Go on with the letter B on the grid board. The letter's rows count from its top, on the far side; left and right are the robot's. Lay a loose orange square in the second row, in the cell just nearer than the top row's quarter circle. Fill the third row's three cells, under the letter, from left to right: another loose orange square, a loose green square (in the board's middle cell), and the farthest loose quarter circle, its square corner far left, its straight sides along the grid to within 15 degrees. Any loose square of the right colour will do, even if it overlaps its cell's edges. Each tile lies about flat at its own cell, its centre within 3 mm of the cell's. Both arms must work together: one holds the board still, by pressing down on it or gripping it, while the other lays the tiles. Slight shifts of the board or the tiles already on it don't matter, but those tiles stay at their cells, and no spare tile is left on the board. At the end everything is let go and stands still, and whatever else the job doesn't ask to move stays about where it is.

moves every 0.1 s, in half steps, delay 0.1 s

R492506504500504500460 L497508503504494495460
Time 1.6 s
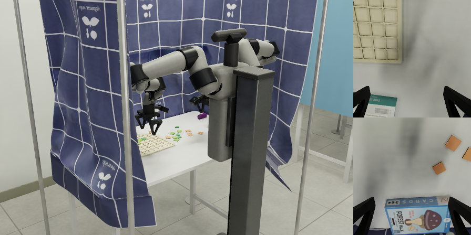C520 R538671733501600502439499579089e612584724 L463671672496600501566504425089e459584595

R486514507499508502460 L493514505506488492460
R470528514497516503468 L485534506516472484460
R462544517495524503488 L482550506524460478460
R448560519493530505500e446568527 L477568502530450473461e502522476
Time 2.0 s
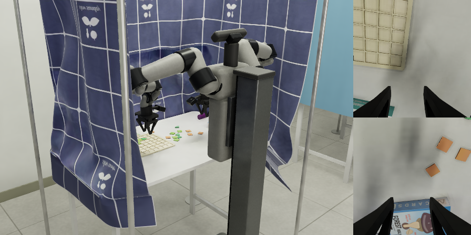C520 R530676738499600501449498586043e606592728 L460677676507598517581504442013e458589593

R440568518494532508500e442580522 L480578502536444470476e505522475
R439572519494534508500 L472576505541440477500
R442576516494534508500 L473578504542442481500
R459580505493530505500 L484574497539448485500
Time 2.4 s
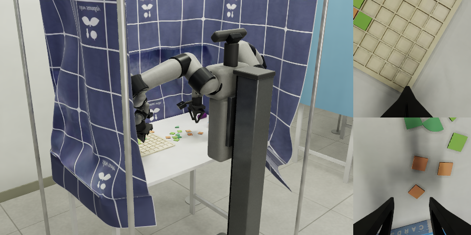C520 R518689744492600501471497596043e597607730 L456692679510586549598501479000e459596588

R469574497493526505500 L488566495533454492500
R484554494495518503500 L493544496524468497500
R497540495496512502500 L497528497515478497500
R502522494497508500500 L499510502508490499500
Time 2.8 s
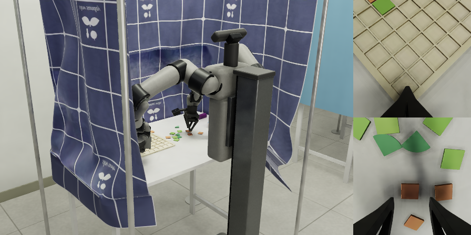C520 R514698744489599499481499598043e593618729 L455700678502578562600499499000e460602586

R504512498
R504506495 L496498502
R503504497 L496496502
R504504498 L496496502
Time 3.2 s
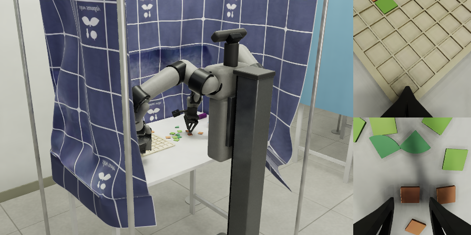C520 R514699744489599499482499598043e593620728 L455701678501577563600499500000e460603586

R505504497 L496498502
R504504498
R501502498
R500500500
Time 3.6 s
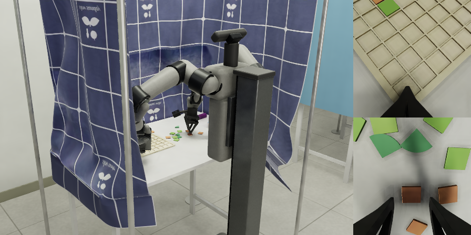C520 R515699744489599499483499599043e593620728 L454700678500577564600499500000e460603586

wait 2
L501504498
L503506497
L503508497
L501510498
L501510498
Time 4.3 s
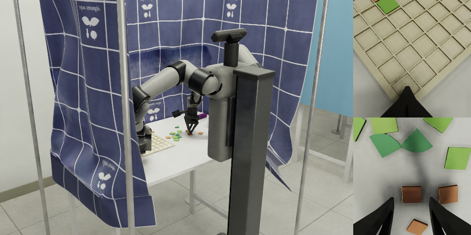C520 R515699744489599499483499599043e593620728 L454701678500577564600499501000e460603586

L503510500
L503508500
L503508497
L504508495
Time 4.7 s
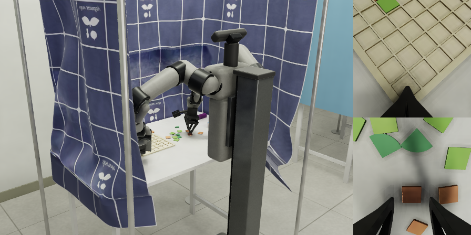C520 R515699744489599499483499599043e593620728 L454702678500577564600500500000e460604586

L504508495
L504508495
L504508495
L504508495
L504508495
L504508495
L504506495
L504508495
L504508495
L504508495
R501506498 L504508495
R503510500 L504508495
R503512500 L504508495
R500508500 L504508495
R496508499 L504508495
R496510499 L504508495
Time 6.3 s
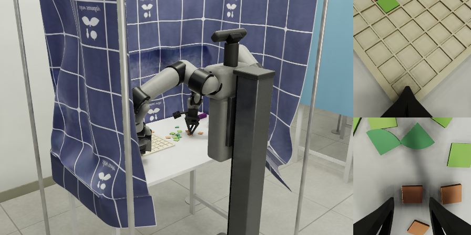C520 R515701744490599498484500599043e593621728 L454702678500577564600500500000e460604586

R497514500 L504508495
R499514502e496496502 L504508495
R499512502e495494503 L504506495
R498508496 L504508495
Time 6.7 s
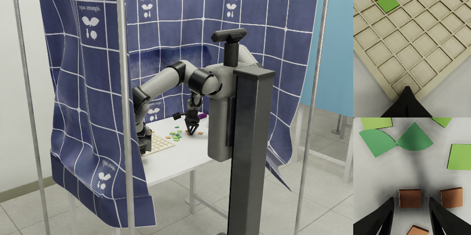C520 R516704744490599499485499599043e592621728 L454702678500577564600500500000e460604586

R494506498 L504506495
R495508496 L504506495
R495510496 L503506497
R497510497 L503506497
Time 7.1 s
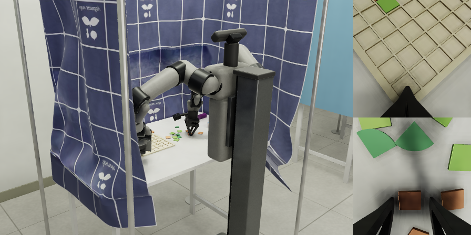C520 R515704745490599499485499599043e592621728 L454702678500577564600500500000e460604586

R500500500500500500500 L504508495
L504506495
L504508495
L504508495
R500502500500500500477 L504508495
R500500500500500500477 L504508495
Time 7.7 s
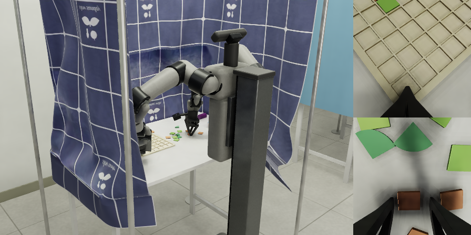C520 R515704745490599499485499599032e592621728 L454702678500577564600500500000e460604586

R498500499500500500488 L504508495
L504508495
L504508495
L504508495
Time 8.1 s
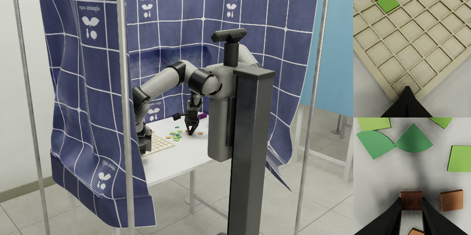C520 R515704745490599499485499599024e592621728 L454702678500577564600500500000e460604586

R500500500500500500506 L504508495
L504508495
L504508495
L504508495
L504506495
L504508495
L504508495
L504508495
R500490500 L504508495
R500480500 L504506495
R497476497500498500500 L504508495
R491472495499494502500 L504508495
R475470489499490502500 L504508495
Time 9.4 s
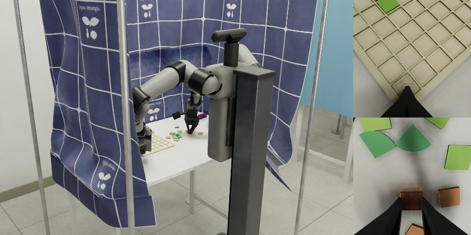C520 R514700745490599500483499599024e590619729 L454702678500577564600500500000e460604586

R460470479499486502500 L504508495
R434472470502482501500 L504508495
R422476471502480501500 L504508495
R406480462500478500500 L504508495
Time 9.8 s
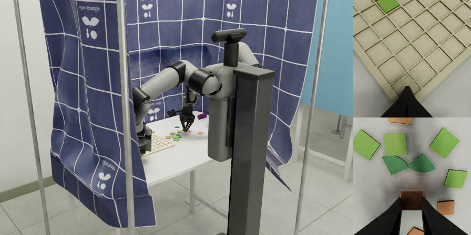C520 R505696739490600498474500596024e582616730 L454702678500577564600500500000e460604586

R397480460502476501500e408478498 L504508495
R387484454500472503500e401478490 L504506495
R384486452499470504500 L504506495
R388492453500470503500 L504508495
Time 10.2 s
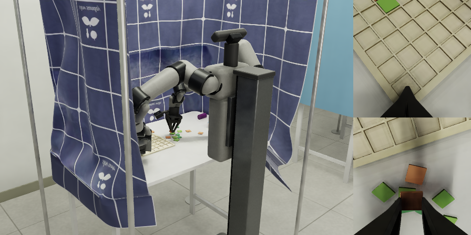C520 R485695732491600496458500591024e565614727 L454702678500577564600500500000e460604586

R391498450499472502500 L503506497
R400504454499474502500 L504506495
R408506457500476503500 L504506495
R429512463502480501500 L504508495
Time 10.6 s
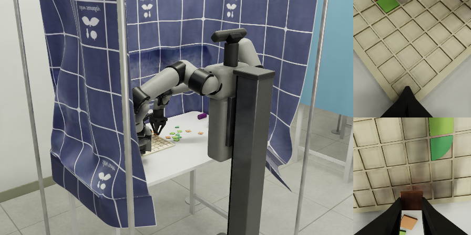C520 R466696724491599495443500582024e548613721 L454702678500577564600500500000e460604586

R442518469500482500500 L504508495
R466518479499488502500 L504506495
R483518486499492502500 L504508495
R494512495 L503508497
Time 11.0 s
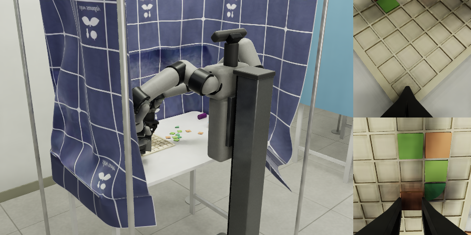C520 R458700720491599494437499577024e540613715 L454702678500577564600500500000e460604586

R499506502 L504508495
L504506495
R497498497 L504508495
L504508495
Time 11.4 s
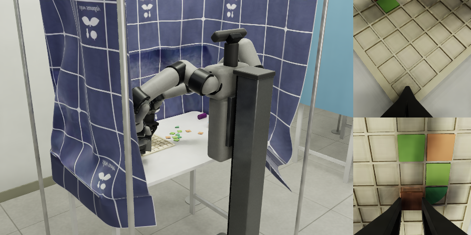C520 R458700720491599494437499577024e539614715 L454702678500577564600500500000e460604586

L504508495
L504508495
L504508495
L504508495
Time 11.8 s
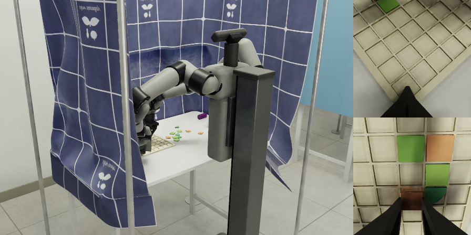C520 R457700720491599494436499577024e539614715 L454702678500577564600500500000e460604586

R500502500 L504508495
R498504499 L504506495
R500506497 L504508495
R501508498 L504506495
R500504500 L504506495
L504506495
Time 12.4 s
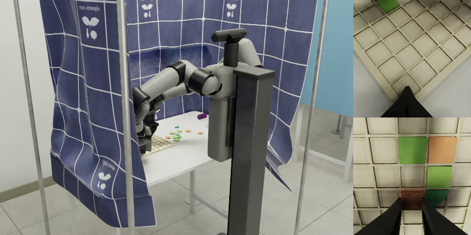C520 R458701720491599494436499577024e539614714 L454702678500577564600500500000e460604586

L504506495
L503506497
L503506497
L504506495
L503506497
L504508495
R500502503 L504508495
L504508495
L504508495
L504508495
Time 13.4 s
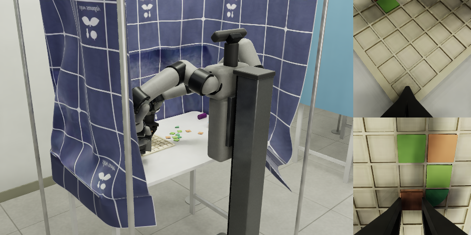C520 R458701720491599494436499577024e539614714 L454702678500577564600500500000e460604586

L504508495
L504508495
L504508495
L504508495
L504508495
L504508495
L504508495
L504508495
R500498500500500500514 L504508495
R500498500500500500512 L504508495
R499496502500500500508 L504508495
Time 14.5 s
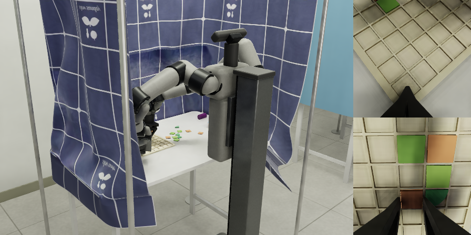C520 R457701720491599494436499577034e539614714 L454702678500577564600500500000e460604586

L504508495
R500490500 L504508495
R501482498 L503506497
R506474502498506499508 L503506497
R516474506497514500508 L503504497
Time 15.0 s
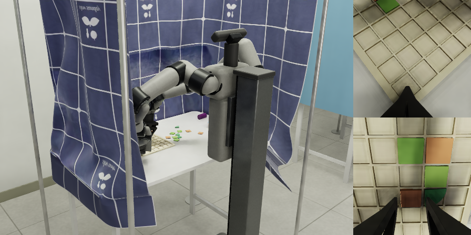C520 R457699720491599494436499577038e541614716 L454702678500577564600500500000e460604586

R544478519496526502505 L503504497
R568480534496536505500 L503504497
R591496548496546505500 L503504497
R605512549496550505500 L501504498
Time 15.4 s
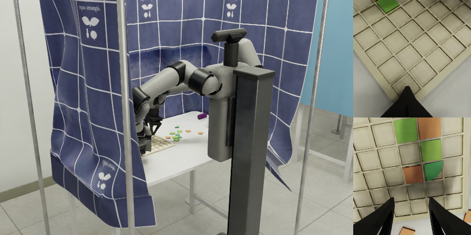C520 R466693725484599494456498590042e552617721 L454702678500577564600500500000e460604586

R601528538495546503500 L501504498
R592534531496542502500 L503504497
R562536516494530500500 L503504497
R538534501494518500500 L503504497
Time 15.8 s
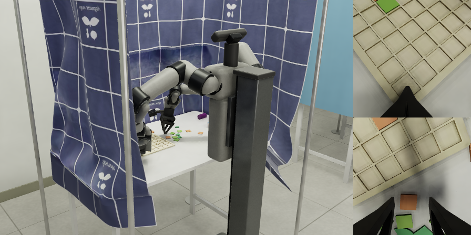C520 R483699734479598498485498599042e567627724 L454702678500577564600500500000e460604586

R516518493497508500500 L503504497
R506504492 L501502498
R502498494
R501498496 L503502497
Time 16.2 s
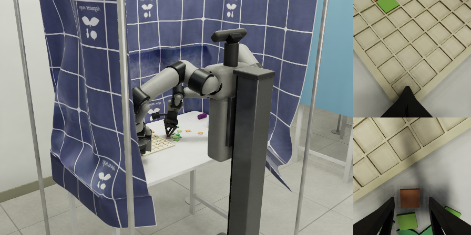C520 R484700733479598498487499599042e570631723 L454702678500577564600500500000e460604586

R501498496 L503502497
R501498496
R503498497
hold
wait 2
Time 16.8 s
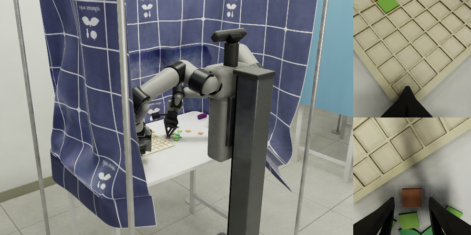C520 R484700733479598498487500599042e570631723 L454702678500577564600500500000e460604586

hold
R501506498 L501502498
R501512498
R501518498
R502522501
R501522498
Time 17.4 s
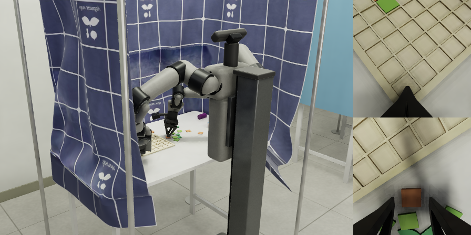C520 R485702733479598497487500599042e570631723 L454702678500577564600500500000e460604586

R500518500e496494502
R500514500e496492505
R503512500
R502510501500498500478
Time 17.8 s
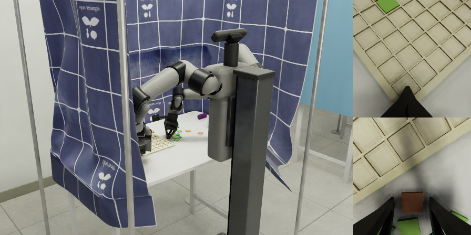C520 R484703733479598498487499599042e569630723 L454702678500577564600500500000e460604586

R501508498498498499478
R502508501500498500488
R503508503
R503508500
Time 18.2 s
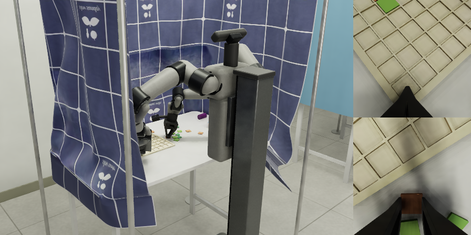C520 R484703733478598497486500599024e569630723 L454702678500577564600500500000e460604586

R504506501
R503506503501500498506
R503506503
R504506501
R504506501
R504506501
R504506501
R503506503
R503504503
R503506503
R504506501
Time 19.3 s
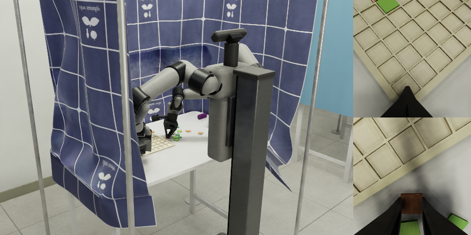C520 R484703733479598497486500599024e569629724 L454702678500577564600500500000e460604586

R504494501
R504484501
R498476499500498500500
R491472495500494500500
R473466477500486500500
R457466461499478502500
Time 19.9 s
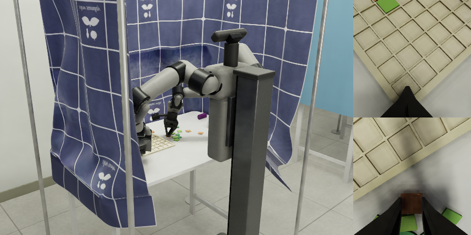C520 R484700732480598497482499598024e567627724 L454702678500577564600500500000e460604586

R435468447499472502500
R422472447500470503500
R411476438502466504500
R406480431500464506500e417458474
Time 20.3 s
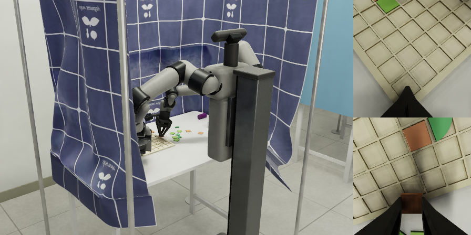C520 R471697721482598493463500593024e556621722 L454702678500577564600500500000e460604586

R412488431500464503500
R415490433499466502500
R426500442500472503500
R437506447499476502500
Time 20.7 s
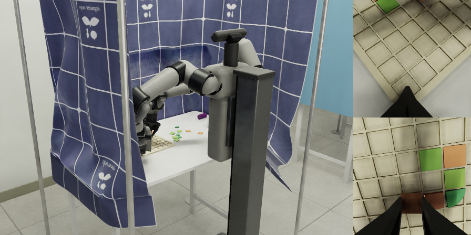C520 R455697709483598489443499582024e542615716 L454702678500577564600500500000e460604586

R461512462499482502500
R478512479499488502500 L503502497
R491510489499494502500 L501502498
R498514496 L501502498
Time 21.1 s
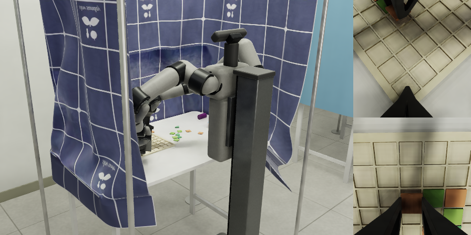C520 R450700705484598487436499577024e536615711 L454702678500577564600500500000e460604586

R498506493 L503504497
R498500496 L503504497
R495496493 L503504497
R497498495 L501504498
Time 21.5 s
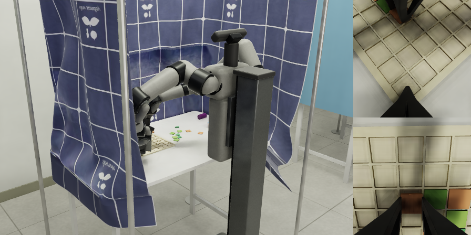C520 R451701705484598487436499577024e536615711 L454702678500577564600500500000e460604586

R497496495 L503504497
R495496493 L503504497
R497498495 L503504497
R498498496 L503504497
L503504497
R498498496 L503504497
L503504497
L503504497
R500500500500500500514 L503504497
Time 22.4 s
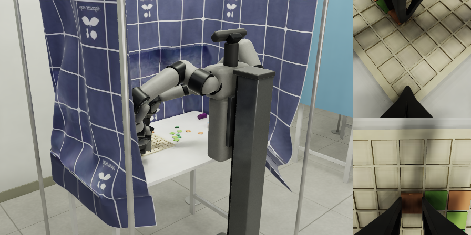C520 R450701705484598487436499576024e536615711 L454702678500577564600500500000e460604586

R500500500500500500512 L501504498
R500500500500500500508 L503504497
L503504497
L503504497
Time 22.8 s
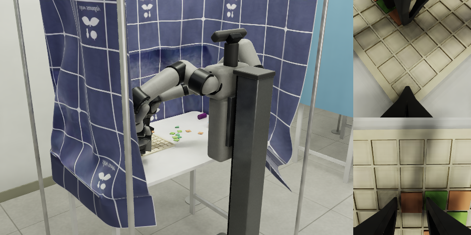C520 R450701705484598487436499576035e536615711 L454702678500577564600500500000e460604586

L503506497
L503506497
R500498500 L503506497
R500490500 L503506497
R500482500 L503506497
R503480503500500500508 L503504497
R511482509500502497508 L503504497
R530480517500502497505 L503504497
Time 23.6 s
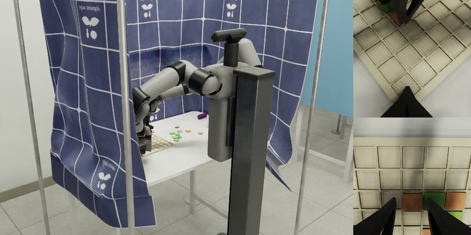C520 R450698704483598487435499576041e538614713 L454702678500577564600500500000e460604586

R544474522 L503504497
R567478536503498497500 L503504497
R582486546504494495500 L501504498
R592492552505488494500 L503504497
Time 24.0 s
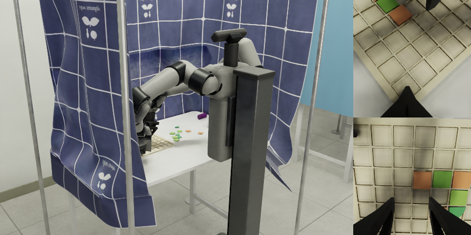C520 R461693707485598486431500573042e547610720 L454702678500577564600500500000e460604586

R597494553505484494500 L503504497
R598498551505480494500 L503504497
R599504550505476494500 L503504497
R592510549507476495500 L503504497
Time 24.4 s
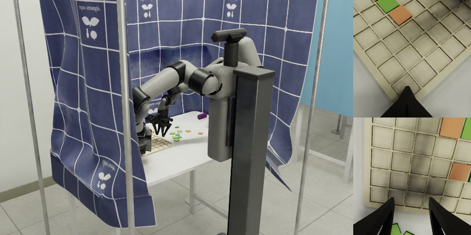C520 R482694716490599487419500559042e562603728 L454702678500577564600500500000e460604586

R584512550508478496500 L501504498
R564518539508480496500 L501504498
R554522530505482497500 L503504497
R530520517504486498500 L503504497
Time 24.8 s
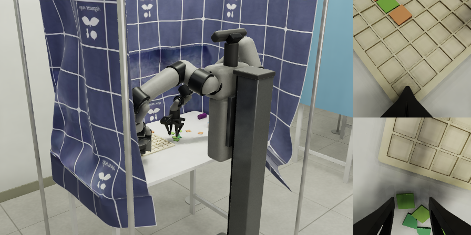C520 R494698722494599490412499548042e570599730 L454702678500577564600500500000e460604586

R514518514504492498500 L503504497
R504510511 L503504497
R504504508 L503504497
R502502504 L503504497
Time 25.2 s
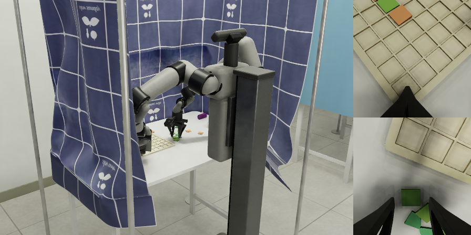C520 R495699723494599491411499545042e571599730 L454702678500577564600500500000e460604586

R502502504 L503504497
R502502504 L503504497
R502502504 L501504498
R502502504 L503504497
L503504497
L503504497
L503506497
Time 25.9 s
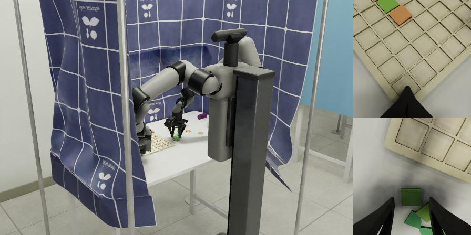C520 R496700723495599491411499545042e571599730 L454702678500577564600500500000e460604586

L503504497
R500506500 L503506497
R500510500 L503506497
R501516498 L503504497
R500520497 L503504497
R500516497 L503504497
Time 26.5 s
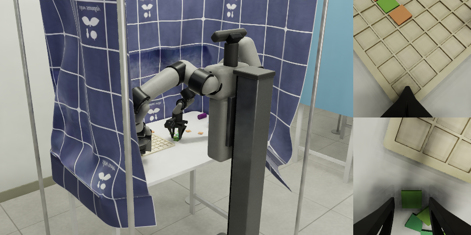C520 R496702724496600491411500545042e571600730 L454702678500577564600500500000e460604586

R498512499 L503504497
R497506500 L503504497
R496506502 L501504498
R496506502502498501478 L503504497
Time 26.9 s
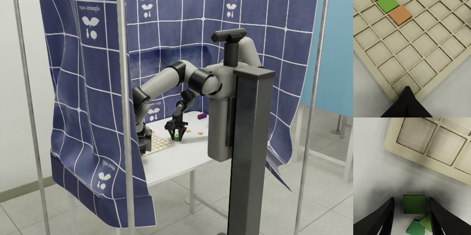C520 R496704723496599491411501545042e570601730 L454702678500577564600500500000e460604586

R500500500500500500478 L503506497
R500500500500500500488 L503504497
L503506497
L503506497
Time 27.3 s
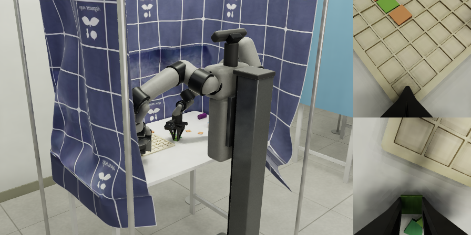C520 R496704723496600491410500544024e570601730 L454702678500577564600500500000e460604586

R500490500 L503504497
R500478500500500500506 L503504497
R496474499500504500500 L503504497
R490472497499508502500 L503504497
R472472490499516502500 L501504498
R450468484499522502500 L501504498
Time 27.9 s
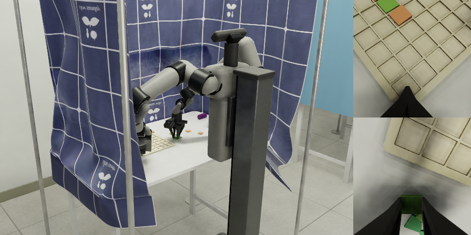C520 R493699723495600492413500550024e567600729 L454702678500577564600500500000e460604586

R422470471499526502500 L503504497
R410478461499528502500 L503504497
R407490458497530500500 L503504497
R403496454496528502500 L503504497
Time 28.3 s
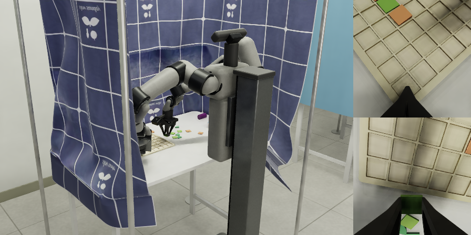C520 R479696718494600494423499564024e557604726 L454702678500577564600500500000e460604586

R404500455496524502500 L503504497
R407504455497520500500 L503504497
R422510465499512502500 L503504497
R432514469499506502500 L501504498
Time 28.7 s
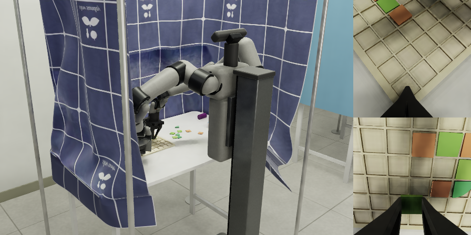C520 R461697712492600494433499574024e542610717 L454702678500577564600500500000e460604586

R457514477 L501504498
R476514485 L503504497
R488512492 L503506497
R497510500 L503506497
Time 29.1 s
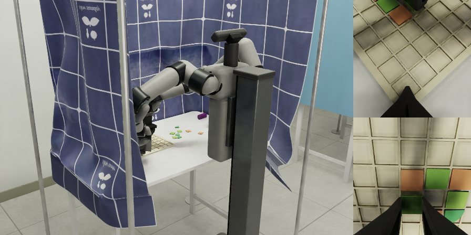C520 R456701709492600494433499575024e536612712 L454702678500577564600500500000e460604586

R497504497 L503506497
R496498499 L503506497
R496496502 L503504497
R496496502 L503504497
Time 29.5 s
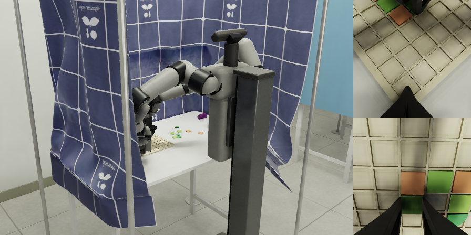C520 R456701709492600494434500575024e536613711 L454702678500577564600500500000e460604586

R496496502 L503504497
R496496502 L503504497
L503504497
L503504497
L503504497
R498500499500500500514 L501504498
R498500499500500500512 L501504498
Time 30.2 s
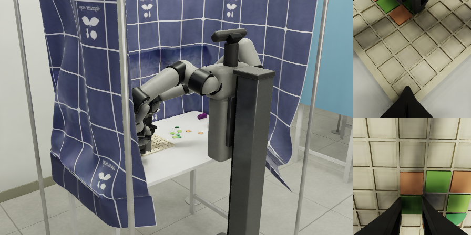C520 R455701709492599493434500575028e536613711 L454702678500576564600500500000e460604586

R500498500500500500508 L503504497
L503504497
R500492500 L503504497
R500484500 L503504497
R500480500500496500518 L503504497
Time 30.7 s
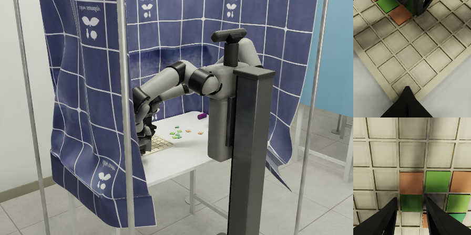C520 R455700709492599494433499574035e536612712 L454702678500576564600500500000e460604586

R505480504501492498518 L503504497
R517484517503482497510 L501504498
R526482528504472495500 L501504498
R537482549506464492500 L503504497
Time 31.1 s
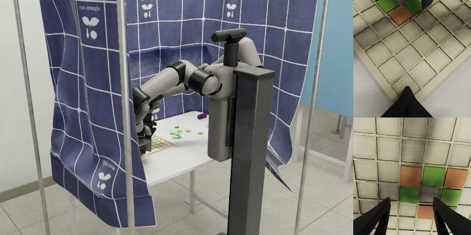C520 R457696711493600493425500566052e538608715 L454702678500576564600500500000e460604586

R541482566510456495500 L503504497
R549486578512448495500 L503504497
R557488585514444493500 L503504497
R563492593514438493500 L503504497
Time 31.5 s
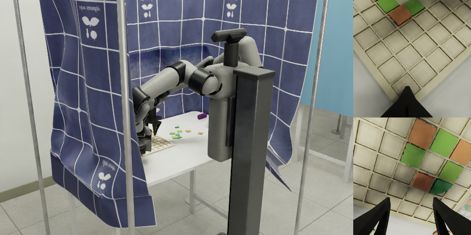C520 R465693724498600498406499534052e545600720 L454702678500576564600500500000e460604586

R566492595515434494500 L503504497
R569498601517434496500 L503504497
R572502610517434499500 L501504498
R569504608516434503500 L501504498
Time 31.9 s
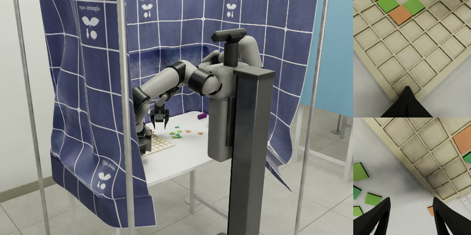C520 R478692744497600509403499477052e553595725 L454702678500576564600500500000e460604586

R567506601516436503500 L503504497
R563510590513438503500 L503504497
R558510583510440503500 L503504497
R550514574509448505500 L503504497
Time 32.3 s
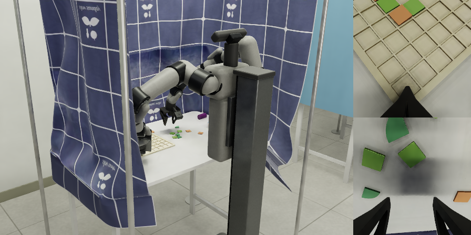C520 R490694763488598515423500436052e556594726 L454702678500576564600500500000e460604586

R544516563507454504500e503518503 L503504497
R533524541505462504500 L503504497
R527528530502470504500 L501504498
R517526520500480503500 L501504498
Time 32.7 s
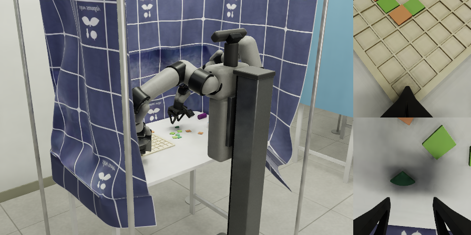C520 R496697772482597514441501420052e556596726 L454702678500576564600500500000e460604586

R505520510500488503500 L503504497
R493510496500494503500 L503504497
R493504496 L503504497
R494500500 L503504497
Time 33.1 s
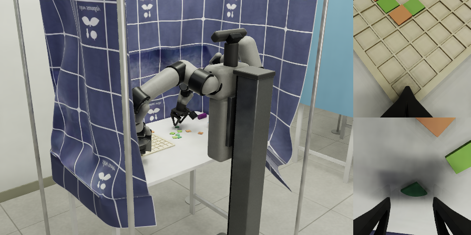C520 R497700773481597513445500417052e555599726 L454702678500576564600500500000e460604586

R496500502 L503504497
R496500499 L503504497
R496500499 L503504497
L503504497
L501504498
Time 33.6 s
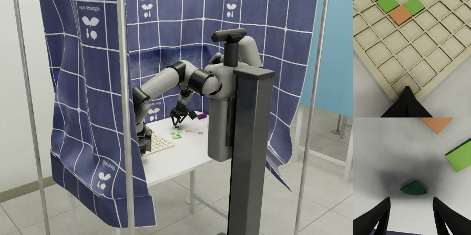C520 R497699773480597514445500417052e554599725 L454702678500576564600500500000e460604586

L503504497
R496506499 L503504497
R494512498 L501504498
R497516497 L503504497
R500514500 L503504497
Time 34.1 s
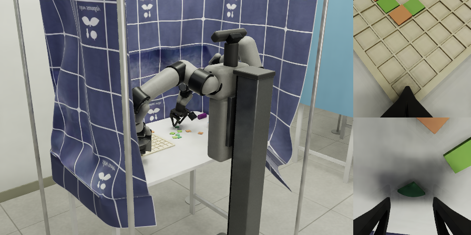C520 R496701772480597514445500417052e553600725 L454702678500576564600500500000e460604586

R500510503 L503504497
R500508503 L503504497
R500508503 L503504497
R500508503 L503504497
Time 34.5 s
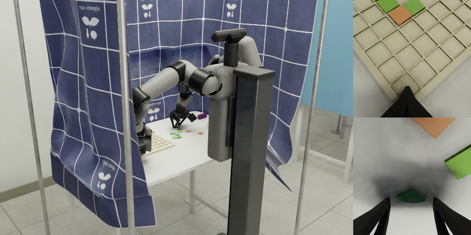C520 R496703772480597514445501417052e552601725 L454702678500576564600500500000e460604586

R502508501 L503504497
R502506501 L503506497
R502508501 L503506497
R500510500 L503506497
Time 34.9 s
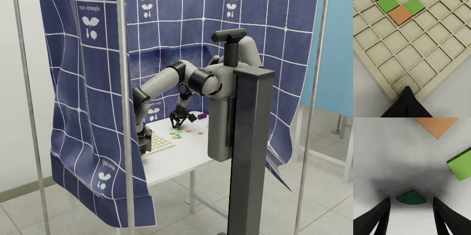C520 R496703773480597514445500417052e552602724 L454702678500576564600500500000e460604586

R501510498500502500478e507508504 L503506497
R503510497500500500478e509508505 L503504497
R505510494500498497488 L503504497
R508510494 L503504497
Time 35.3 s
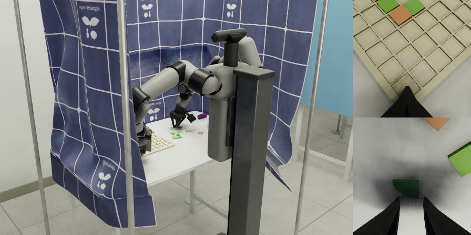C520 R495703773479597515444500417028e552603725 L454702678500576564600500500000e460604586

R507510495 L503504497
R507508495 L503504497
R508508496 L503504497
R508508496 L503504497
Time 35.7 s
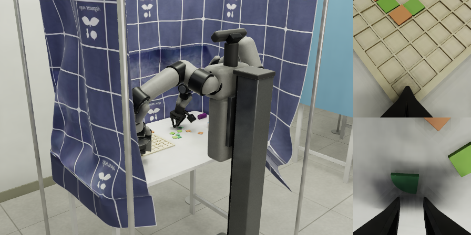C520 R495703773479597514444500417028e552603725 L454702678500576564600500500000e460604586

R507508495 L501504498
R508508496 L501504498
R508508496 L503504497
R508508496 L503504497
R507508495 L503504497
R508510496 L503504497
R512500495497502495514 L501504498
R518492491495504493514 L501504498
R527484484492508491508 L503504497
R535476483492510488500 L503504497
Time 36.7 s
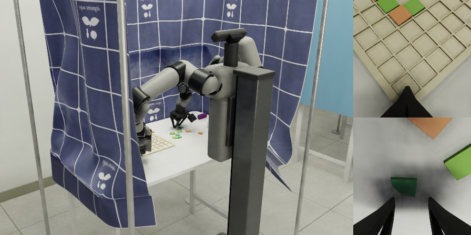C520 R497703770483598511442499418041e554601725 L454702678500576564600500500000e460604586

R535478496493508489500 L503504497
R528484500496506492500 L503504497
R515494497 L503504497
R505498497 L503504497
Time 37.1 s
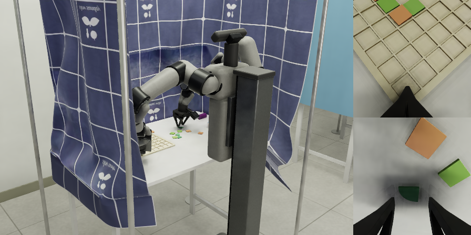C520 R502701769488599509438500421041e557599727 L454702678500576564600500500000e460604586

L501504498
R502496501 L503504497
R503496503 L503504497
R504496501 L503504497
L501504498
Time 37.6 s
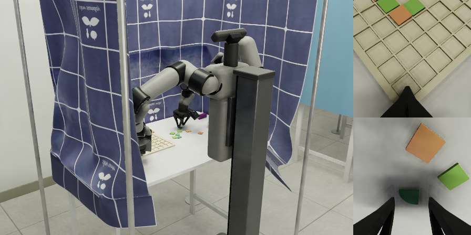C520 R502701769489599509438500421041e557599727 L454702678500576564600500500000e460604586

L503504497
L503504497
L503504497
L503504497
L503504497
L501504498
L501504498
R500506500500502500500 L503504497
R500510500500506500500 L503506497
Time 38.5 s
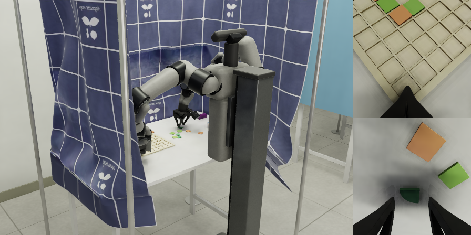C520 R503700769489599509438500421041e557599727 L454702678500576564600500500000e460604586

R499512502 L503506497
R500514503 L503506497
R497512503 L503504497
R496510502 L503504497
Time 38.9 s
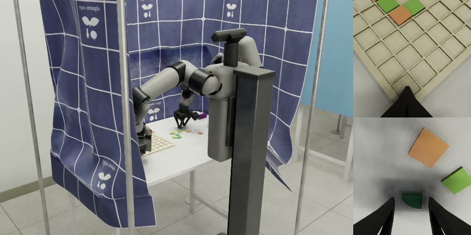C520 R504703769491599509436501423041e556600727 L454702678500576564600500500000e460604586

R496510502 L503504497
R496508505 L503504497
R495508506 L501504498
R495508506 L503504497
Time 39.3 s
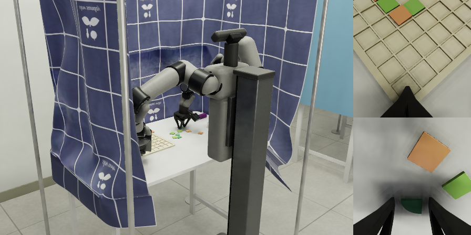C520 R504704769491599509436501423041e556600726 L454702678500576564600500500000e460604586

R495508503 L503504497
R496510502 L501504498
R497510500502500501478 L501504498
R497510500502500501478 L503504497
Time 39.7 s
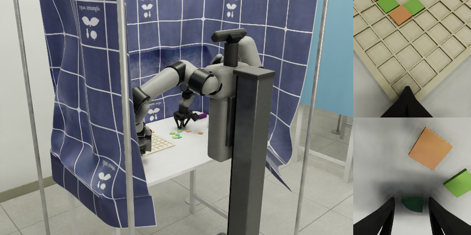C520 R503704769490599509437500423031e555601726 L454702678500576564600500500000e460604586

R499510502502500501488 L503504497
R498510499 L503504497
R501510498 L503504497
R501510498 L503504497
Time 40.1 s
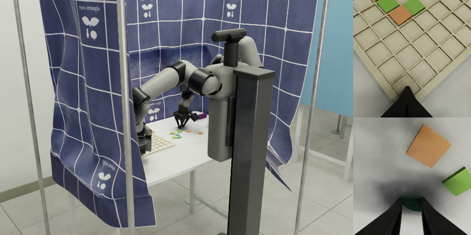C520 R503704769490599509437500423023e555601726 L454702678500576564600500500000e460604586

R498510499499500502506 L501504498
R500510500 L501504498
R504510498 L503504497
R504510498 L503504497
R503510497 L503504497
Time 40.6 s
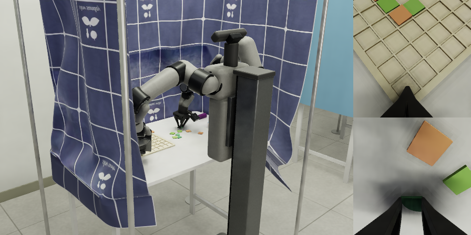C520 R502704770489599509437500423023e555601726 L454702678500576564600500500000e460604586

R503510497 L503504497
R504510498 L501504498
R504510498 L501504498
R504498498 L503504497
R504488498 L503504497
R500482494500508500500 L503504497
R497478497502514501500 L503504497
R485474487502530501500 L503504497
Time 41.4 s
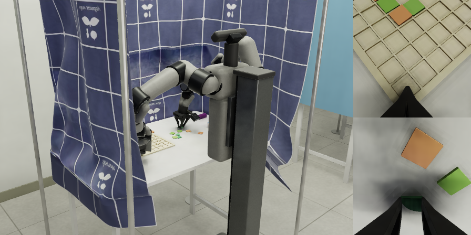C520 R502702767490599508433499426023e558599727 L454702678500576564600500500000e460604586

R477474481503542500500 L503504497
R464474462502556501500 L501504498
R456476450502566501500 L501504498
R451480435500574500500 L503504497
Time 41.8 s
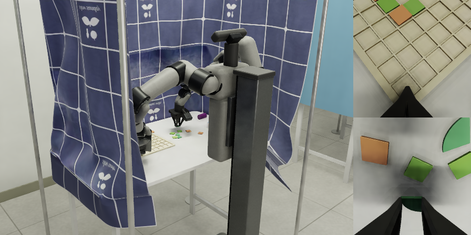C520 R494697758494599513407500464023e562596728 L454702678500576564600500500000e460604586

R447484432500578500500 L503504497
R441490418500580500500 L503504497
R437494413500580500500 L503504497
R430500397497572500500 L503504497
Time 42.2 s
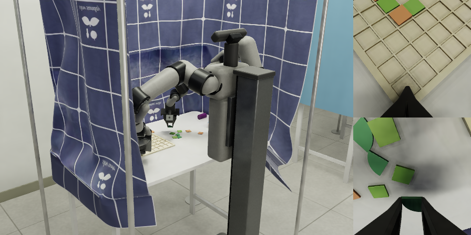C520 R484695747502599516401499516023e559598727 L454702678500576564600500500000e460604586

R428504397496568502500 L503504497
R425502403497558503500 L503504497
R430504407499548502500 L503504497
R441510421497534500500 L501504498
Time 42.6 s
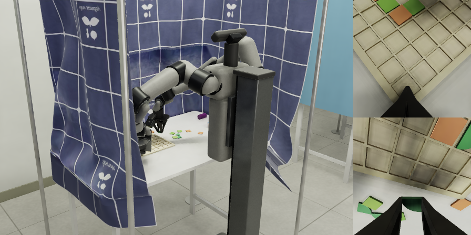C520 R470696726508599513418499558023e544606719 L454702678500576564600500500000e460604586

R444512427497522500500 L501504498
R457512443500512500500 L503504497
R464514456 L503504497
R477512475 L503504497
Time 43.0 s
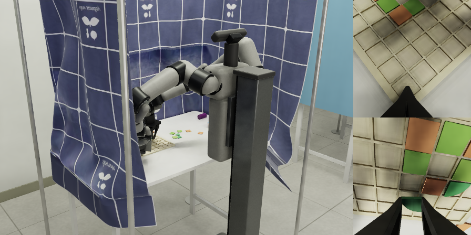C520 R462699715509599511422500563023e535610711 L454702678500576564600500500000e460604586

R488512490 L503506497
R494510500 L503504497
R496510507 L503504497
R496506507 L503504497
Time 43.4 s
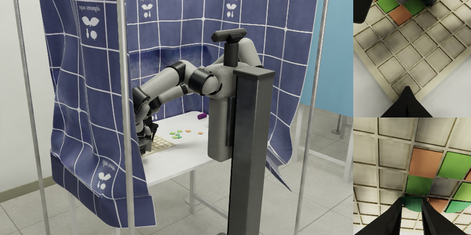C520 R462702713510599511423501564023e533612708 L454702678500576564600500500000e460604586

R495500506 L503504497
R496500505 L503504497
R498500506 L503504497
R498500506 L501504498
R496500505 L501504498
R497500503 L503504497
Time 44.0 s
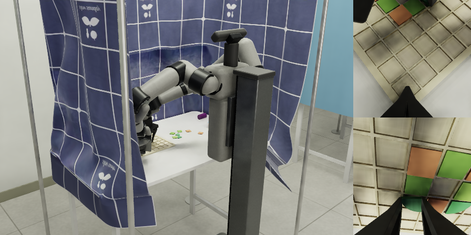C520 R461702713509599511423500564023e533612708 L454702678500576564600500500000e460604586

L503506497
L503506497
L503506497
R500500503 L503506497
R500498503 L503506497
L503506497
R499498502 L503506497
L503504497
L503504497
L503504497
L501504498
L501504498
L503504497
L503504497
L503504497
R502498501 L503504497
R503498503 L503504497
R503498503 L501504498
L501504498
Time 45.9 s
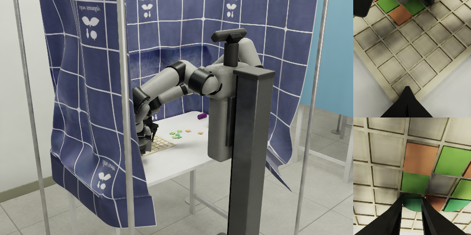C520 R461702715509599512423500564023e533612708 L454702678500576564600500500000e460604586

R498498496 L503504497
R498498496 L503504497
R498498496 L501504498
R498498496 L501504498
R498498496 L503504497
L503504497
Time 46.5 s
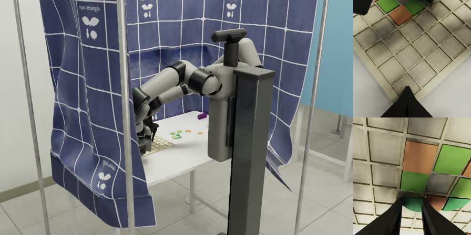C520 R461701715509599512423499564023e533612708 L454702678500576564600500500000e460604586

L503504497
L503504497
L503504497
R500500497 L501504498
L501504498
R500500497 L503504497
L503504497
L503504497
L503504497
L503504497
L501504498
L501504498
L503504497
L503504497
L503504497
L503504497
R500502500500500500514 L503504497
R500500500500500500508 L501504498
L501504498
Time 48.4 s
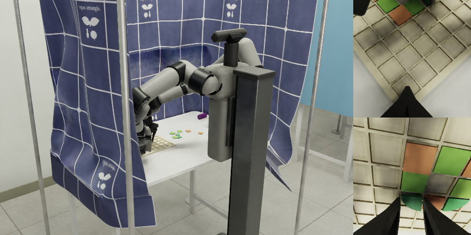C520 R461701714509599512423499564033e533612708 L454702678500576564600500500000e460604586

L503504497
L503504497
L503504497
L503504497
L501504498
R500492500 L501504498
R500484500 L503504497
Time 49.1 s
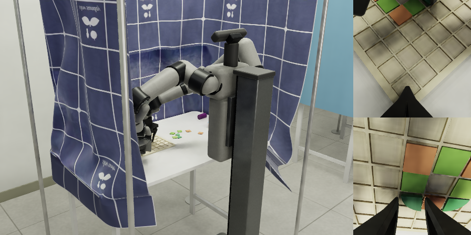C520 R461701714509599512423499564032e533611708 L454702678500576564600500500000e460604586

R498478499 L503504497
R502480501 L503504497
R503472505498500499540 L503496497
R500462506498500499540 L501490498
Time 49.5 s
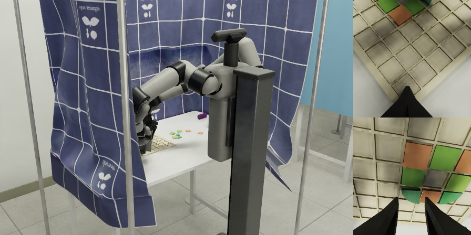C520 R461696714508599511423499564045e533609710 L454702678500576564600500500000e460603586

R498450512500500500540 L500474497500500500540
R497446510500500500526 L502462494500500500540
R495446512500500500514 L501440483498498499540
R494450513502500501505 L502426473498498499540
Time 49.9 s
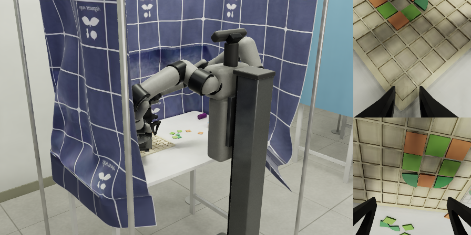C520 R460687715509599511423500563089e534604712 L456695677501576565600499500041e461598584

R497464510 L499436470499500502540
R498476506 L498454472499500502533
R500490503 L502476486498500499517
R500494500 L504490495500500497506
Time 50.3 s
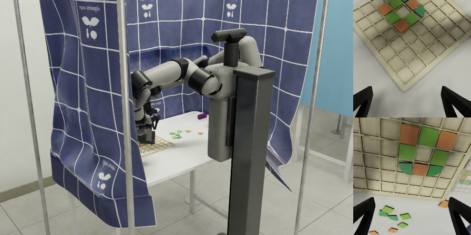C520 R460682717508599512422499563089e535600713 L455686672499577564600501501088e462587582

L504496501
L507498501
L507498501
L507498501
L504498501
hold
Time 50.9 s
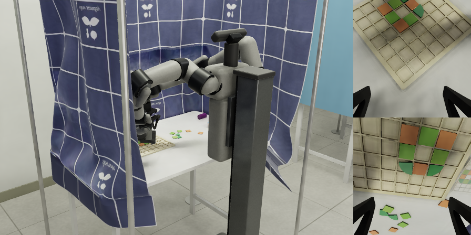C520 R460681717508599512423499563089e535600713 L456685672500577564600500501088e463587582

hold
hold
hold
R502508501500502500460 L500504503500500500460
R503514500500502500460 L499510507500500500460
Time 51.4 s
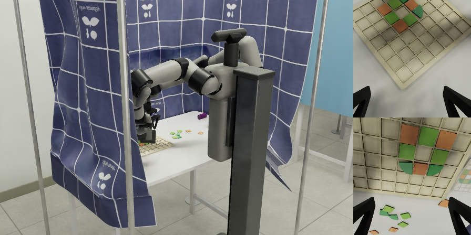C520 R460682717508599512423499564065e535601713 L456685672500577564600499501064e462588582

R506530500500502500460 L497524513500500500460
R510546501500502500460 L494534519499500502460
R512558505500502500468 L495544522499500502461
R510562503501500498484 L495550522499502502477
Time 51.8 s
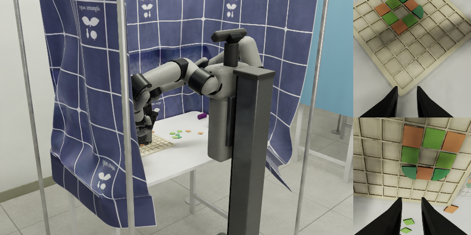C520 R462688716509599510424500566007e535604713 L456690676501576564600498500003e461593583

R509560502 L493550515
R507556498503498500505 L497546510
R503540500502498501505 L499534507
R503530500 L499524504
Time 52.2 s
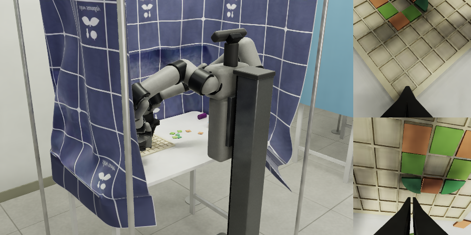C520 R463698716509599509425501566003e535610711 L456699678502577564600498500000e460601586

R499516502 L495512503
R497508503 L493504502
R495504503 L494502500
R496504505 L494502500
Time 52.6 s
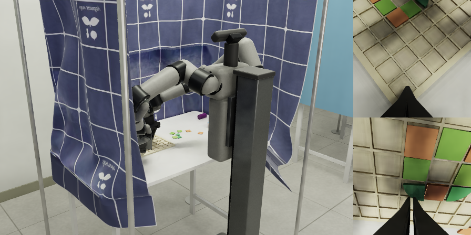C520 R463699716509599509425501566003e535611711 L456700678502577564600498500000e460602586

R497504503 L494502500
R497504503 L494502500
R499504502 L497502500
hold
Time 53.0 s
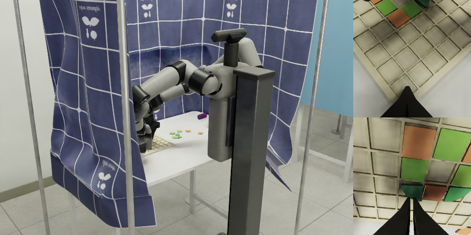C520 R463700717509599510425500566003e535611711 L455700678501577564600499500000e460603586

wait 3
L494500500
L490504499
L490508499
L498508499
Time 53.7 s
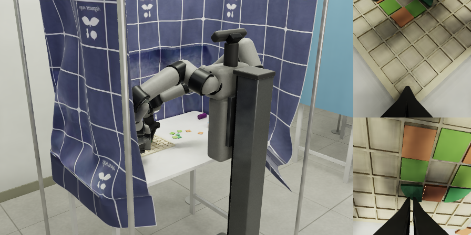C520 R463700717509599510424500566003e535611711 L453701678500577564600500501000e460603586

L506508500
L506508500
L505510497
L505510497
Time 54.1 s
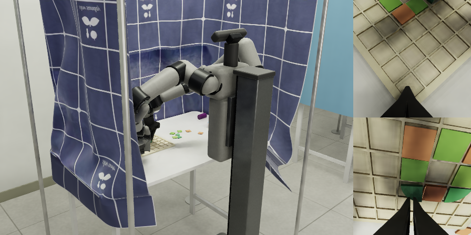C520 R463700717509599510424500565003e535611711 L453702678500577564600500500000e460604586

L505508497
L505506497
L507506495
L507506495
L507506495
L505506497
L505506497
L505504497
L503504497
L504504498
L505504497
L505504497
L505504497
R500502500 L504504498
R500508500 L504502498
R500512500 L505502497
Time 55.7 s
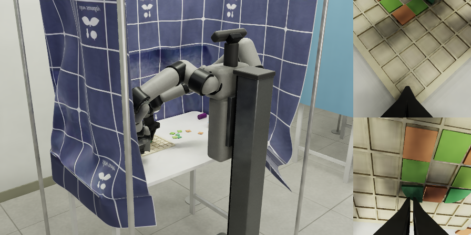C520 R463701717509599511424500565003e535612710 L453702678500577564600500500000e460604586

R500514500 L505502497
R500508500 L503502497
R503506500 L504502498
R501506498 L504502498
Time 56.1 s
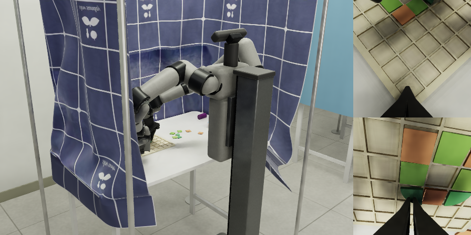C520 R463701717509599511424499565003e535612710 L453702678500577564600500500000e460604586

R503504497 L504502498
R504504498 L503502497
R503502497 L503502497
R503500497 L503504497
R501500498 L503504500
R501498498 L501504498
L503504497
L503502497
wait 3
R501498498500506500500
R501500496500510500500
R501500493500514500500
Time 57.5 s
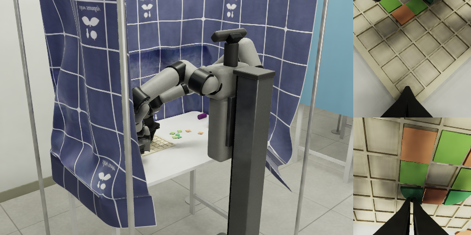C520 R463701717509599511426499568003e534612709 L453702678500577564600500500000e460604586

R498502490498514499500
R496506492497516500500
R499506492497516500500 L503502500
R501506493500512500500
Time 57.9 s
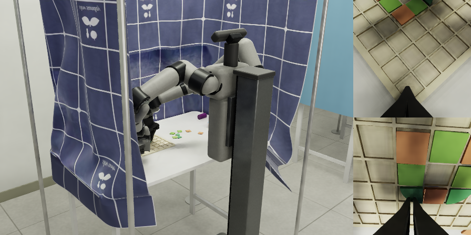C520 R462701716510599510432499573003e533613708 L453702678500577564600500500000e460604586

R502506491498510499500
R501506493498506499500 L501500498
R501506493
R501504493
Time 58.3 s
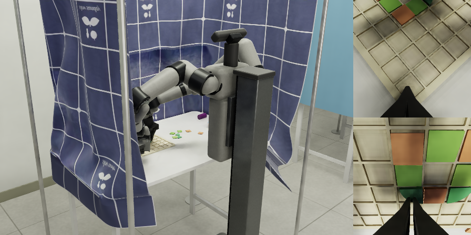C520 R462701716510599510435499576003e532613707 L453702678500577564600500500000e460604586

R501504493
R500500500500500500500
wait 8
R501500498
R501500496
R503500497
R502500494
R501500493
R503502497
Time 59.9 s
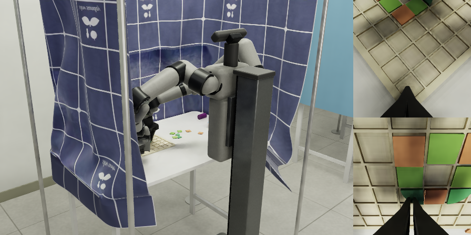C520 R462701715510599510435499576003e532613707 L453702678500577564600500500000e460604586

R503504500
R503508500
R503510500 L501498498
R500500500
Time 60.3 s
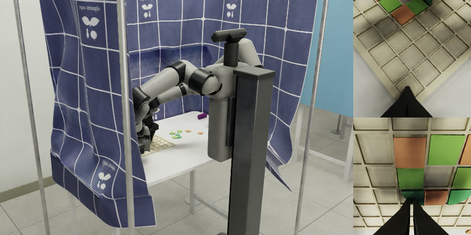C520 R462701715510599510435499576003e532614707 L453702678500577564600500500000e460604586

R500500500
L501500498
hold
L501502498
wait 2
L501502498
R501500498
R504500498
R506500500 L501504498
R504502495
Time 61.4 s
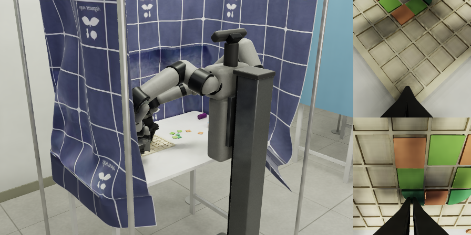C520 R462701715510599510435499576003e532614707 L453702678500577564600500500000e460604586

R505502497
R507502495
R505502497
R504504498
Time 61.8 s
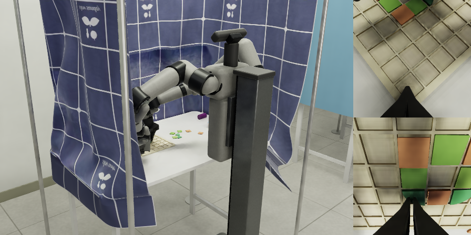C520 R463701715510599510435499576003e532614707 L453702678500577564600500500000e460604586

R503504497
R503504497
R500500500
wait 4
L501502498
hold
hold
R498492499 L501494498
R498486499 L502488501
R496470505502500501540 L498474499500498500540
R496456507503500500540 L493458499502498501540
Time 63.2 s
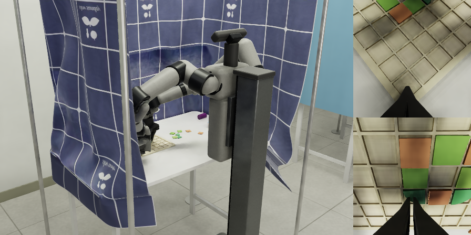C520 R463698714510599509435499576027e533612708 L456700677502578563600497500018e461600585

R494446510504498501540 L491434489502500504540
R491442511504498501540 L484412484502500507540
R492446512503500500540 L484422484503500505540
R492450512503500500526 L486442486503500505534
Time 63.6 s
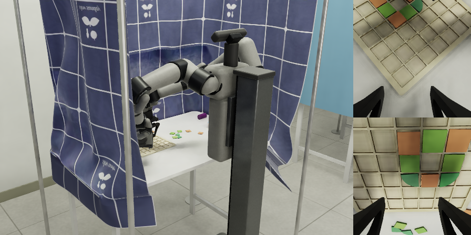C520 R461688715510599510435499576084e533607710 L456688672501578562600499500078e462591583

R494462510502500501510 L490466497503500503517
R494472508 L493482505503500503506
R498484506 L492486512
R497490503 L491486514
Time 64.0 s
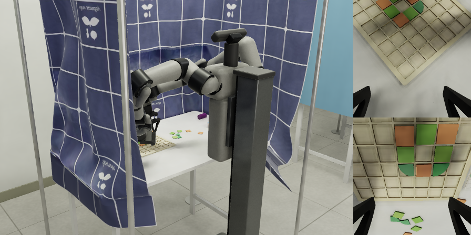C520 R461685716510599511434499575089e533604711 L456687670501579562600498500088e463586582

R496492502 L492488512
R497494500 L492488512
R496494502 L492488512
R496494502 L495492509
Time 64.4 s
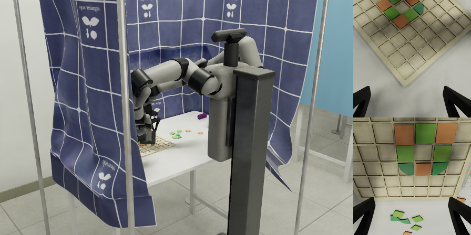C520 R461685716510599510435499576089e533603711 L456686671501578562600499500088e463586582

R499496502 L496494505
L497498503
hold
hold
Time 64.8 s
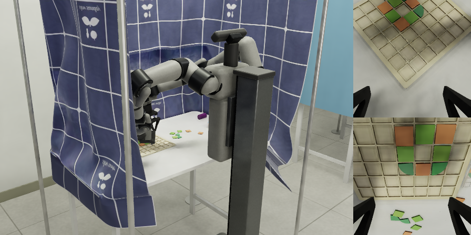C520 R461684716510599510434498576089e533603711 L455686672501578563600499500088e463586582

hold
hold
hold
hold
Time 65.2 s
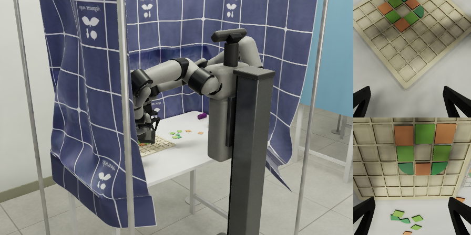C520 R461684716510599510435498576089e533603711 L455686672501578563600499500088e463586582

hold
hold
hold
hold
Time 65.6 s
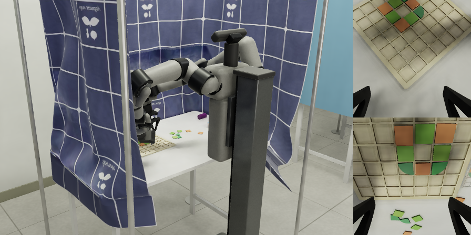C520 R461684716510599510435498576089e533603711 L455686672501578563600499500088e463586582

hold
hold
hold
hold
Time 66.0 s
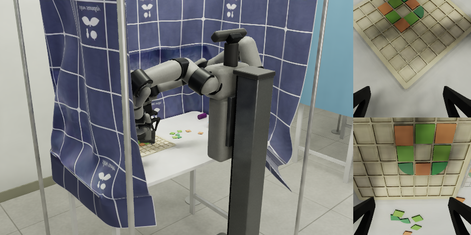C520 R461684716510599510435498576089e533603711 L455686672501578563600499500088e463586582

done
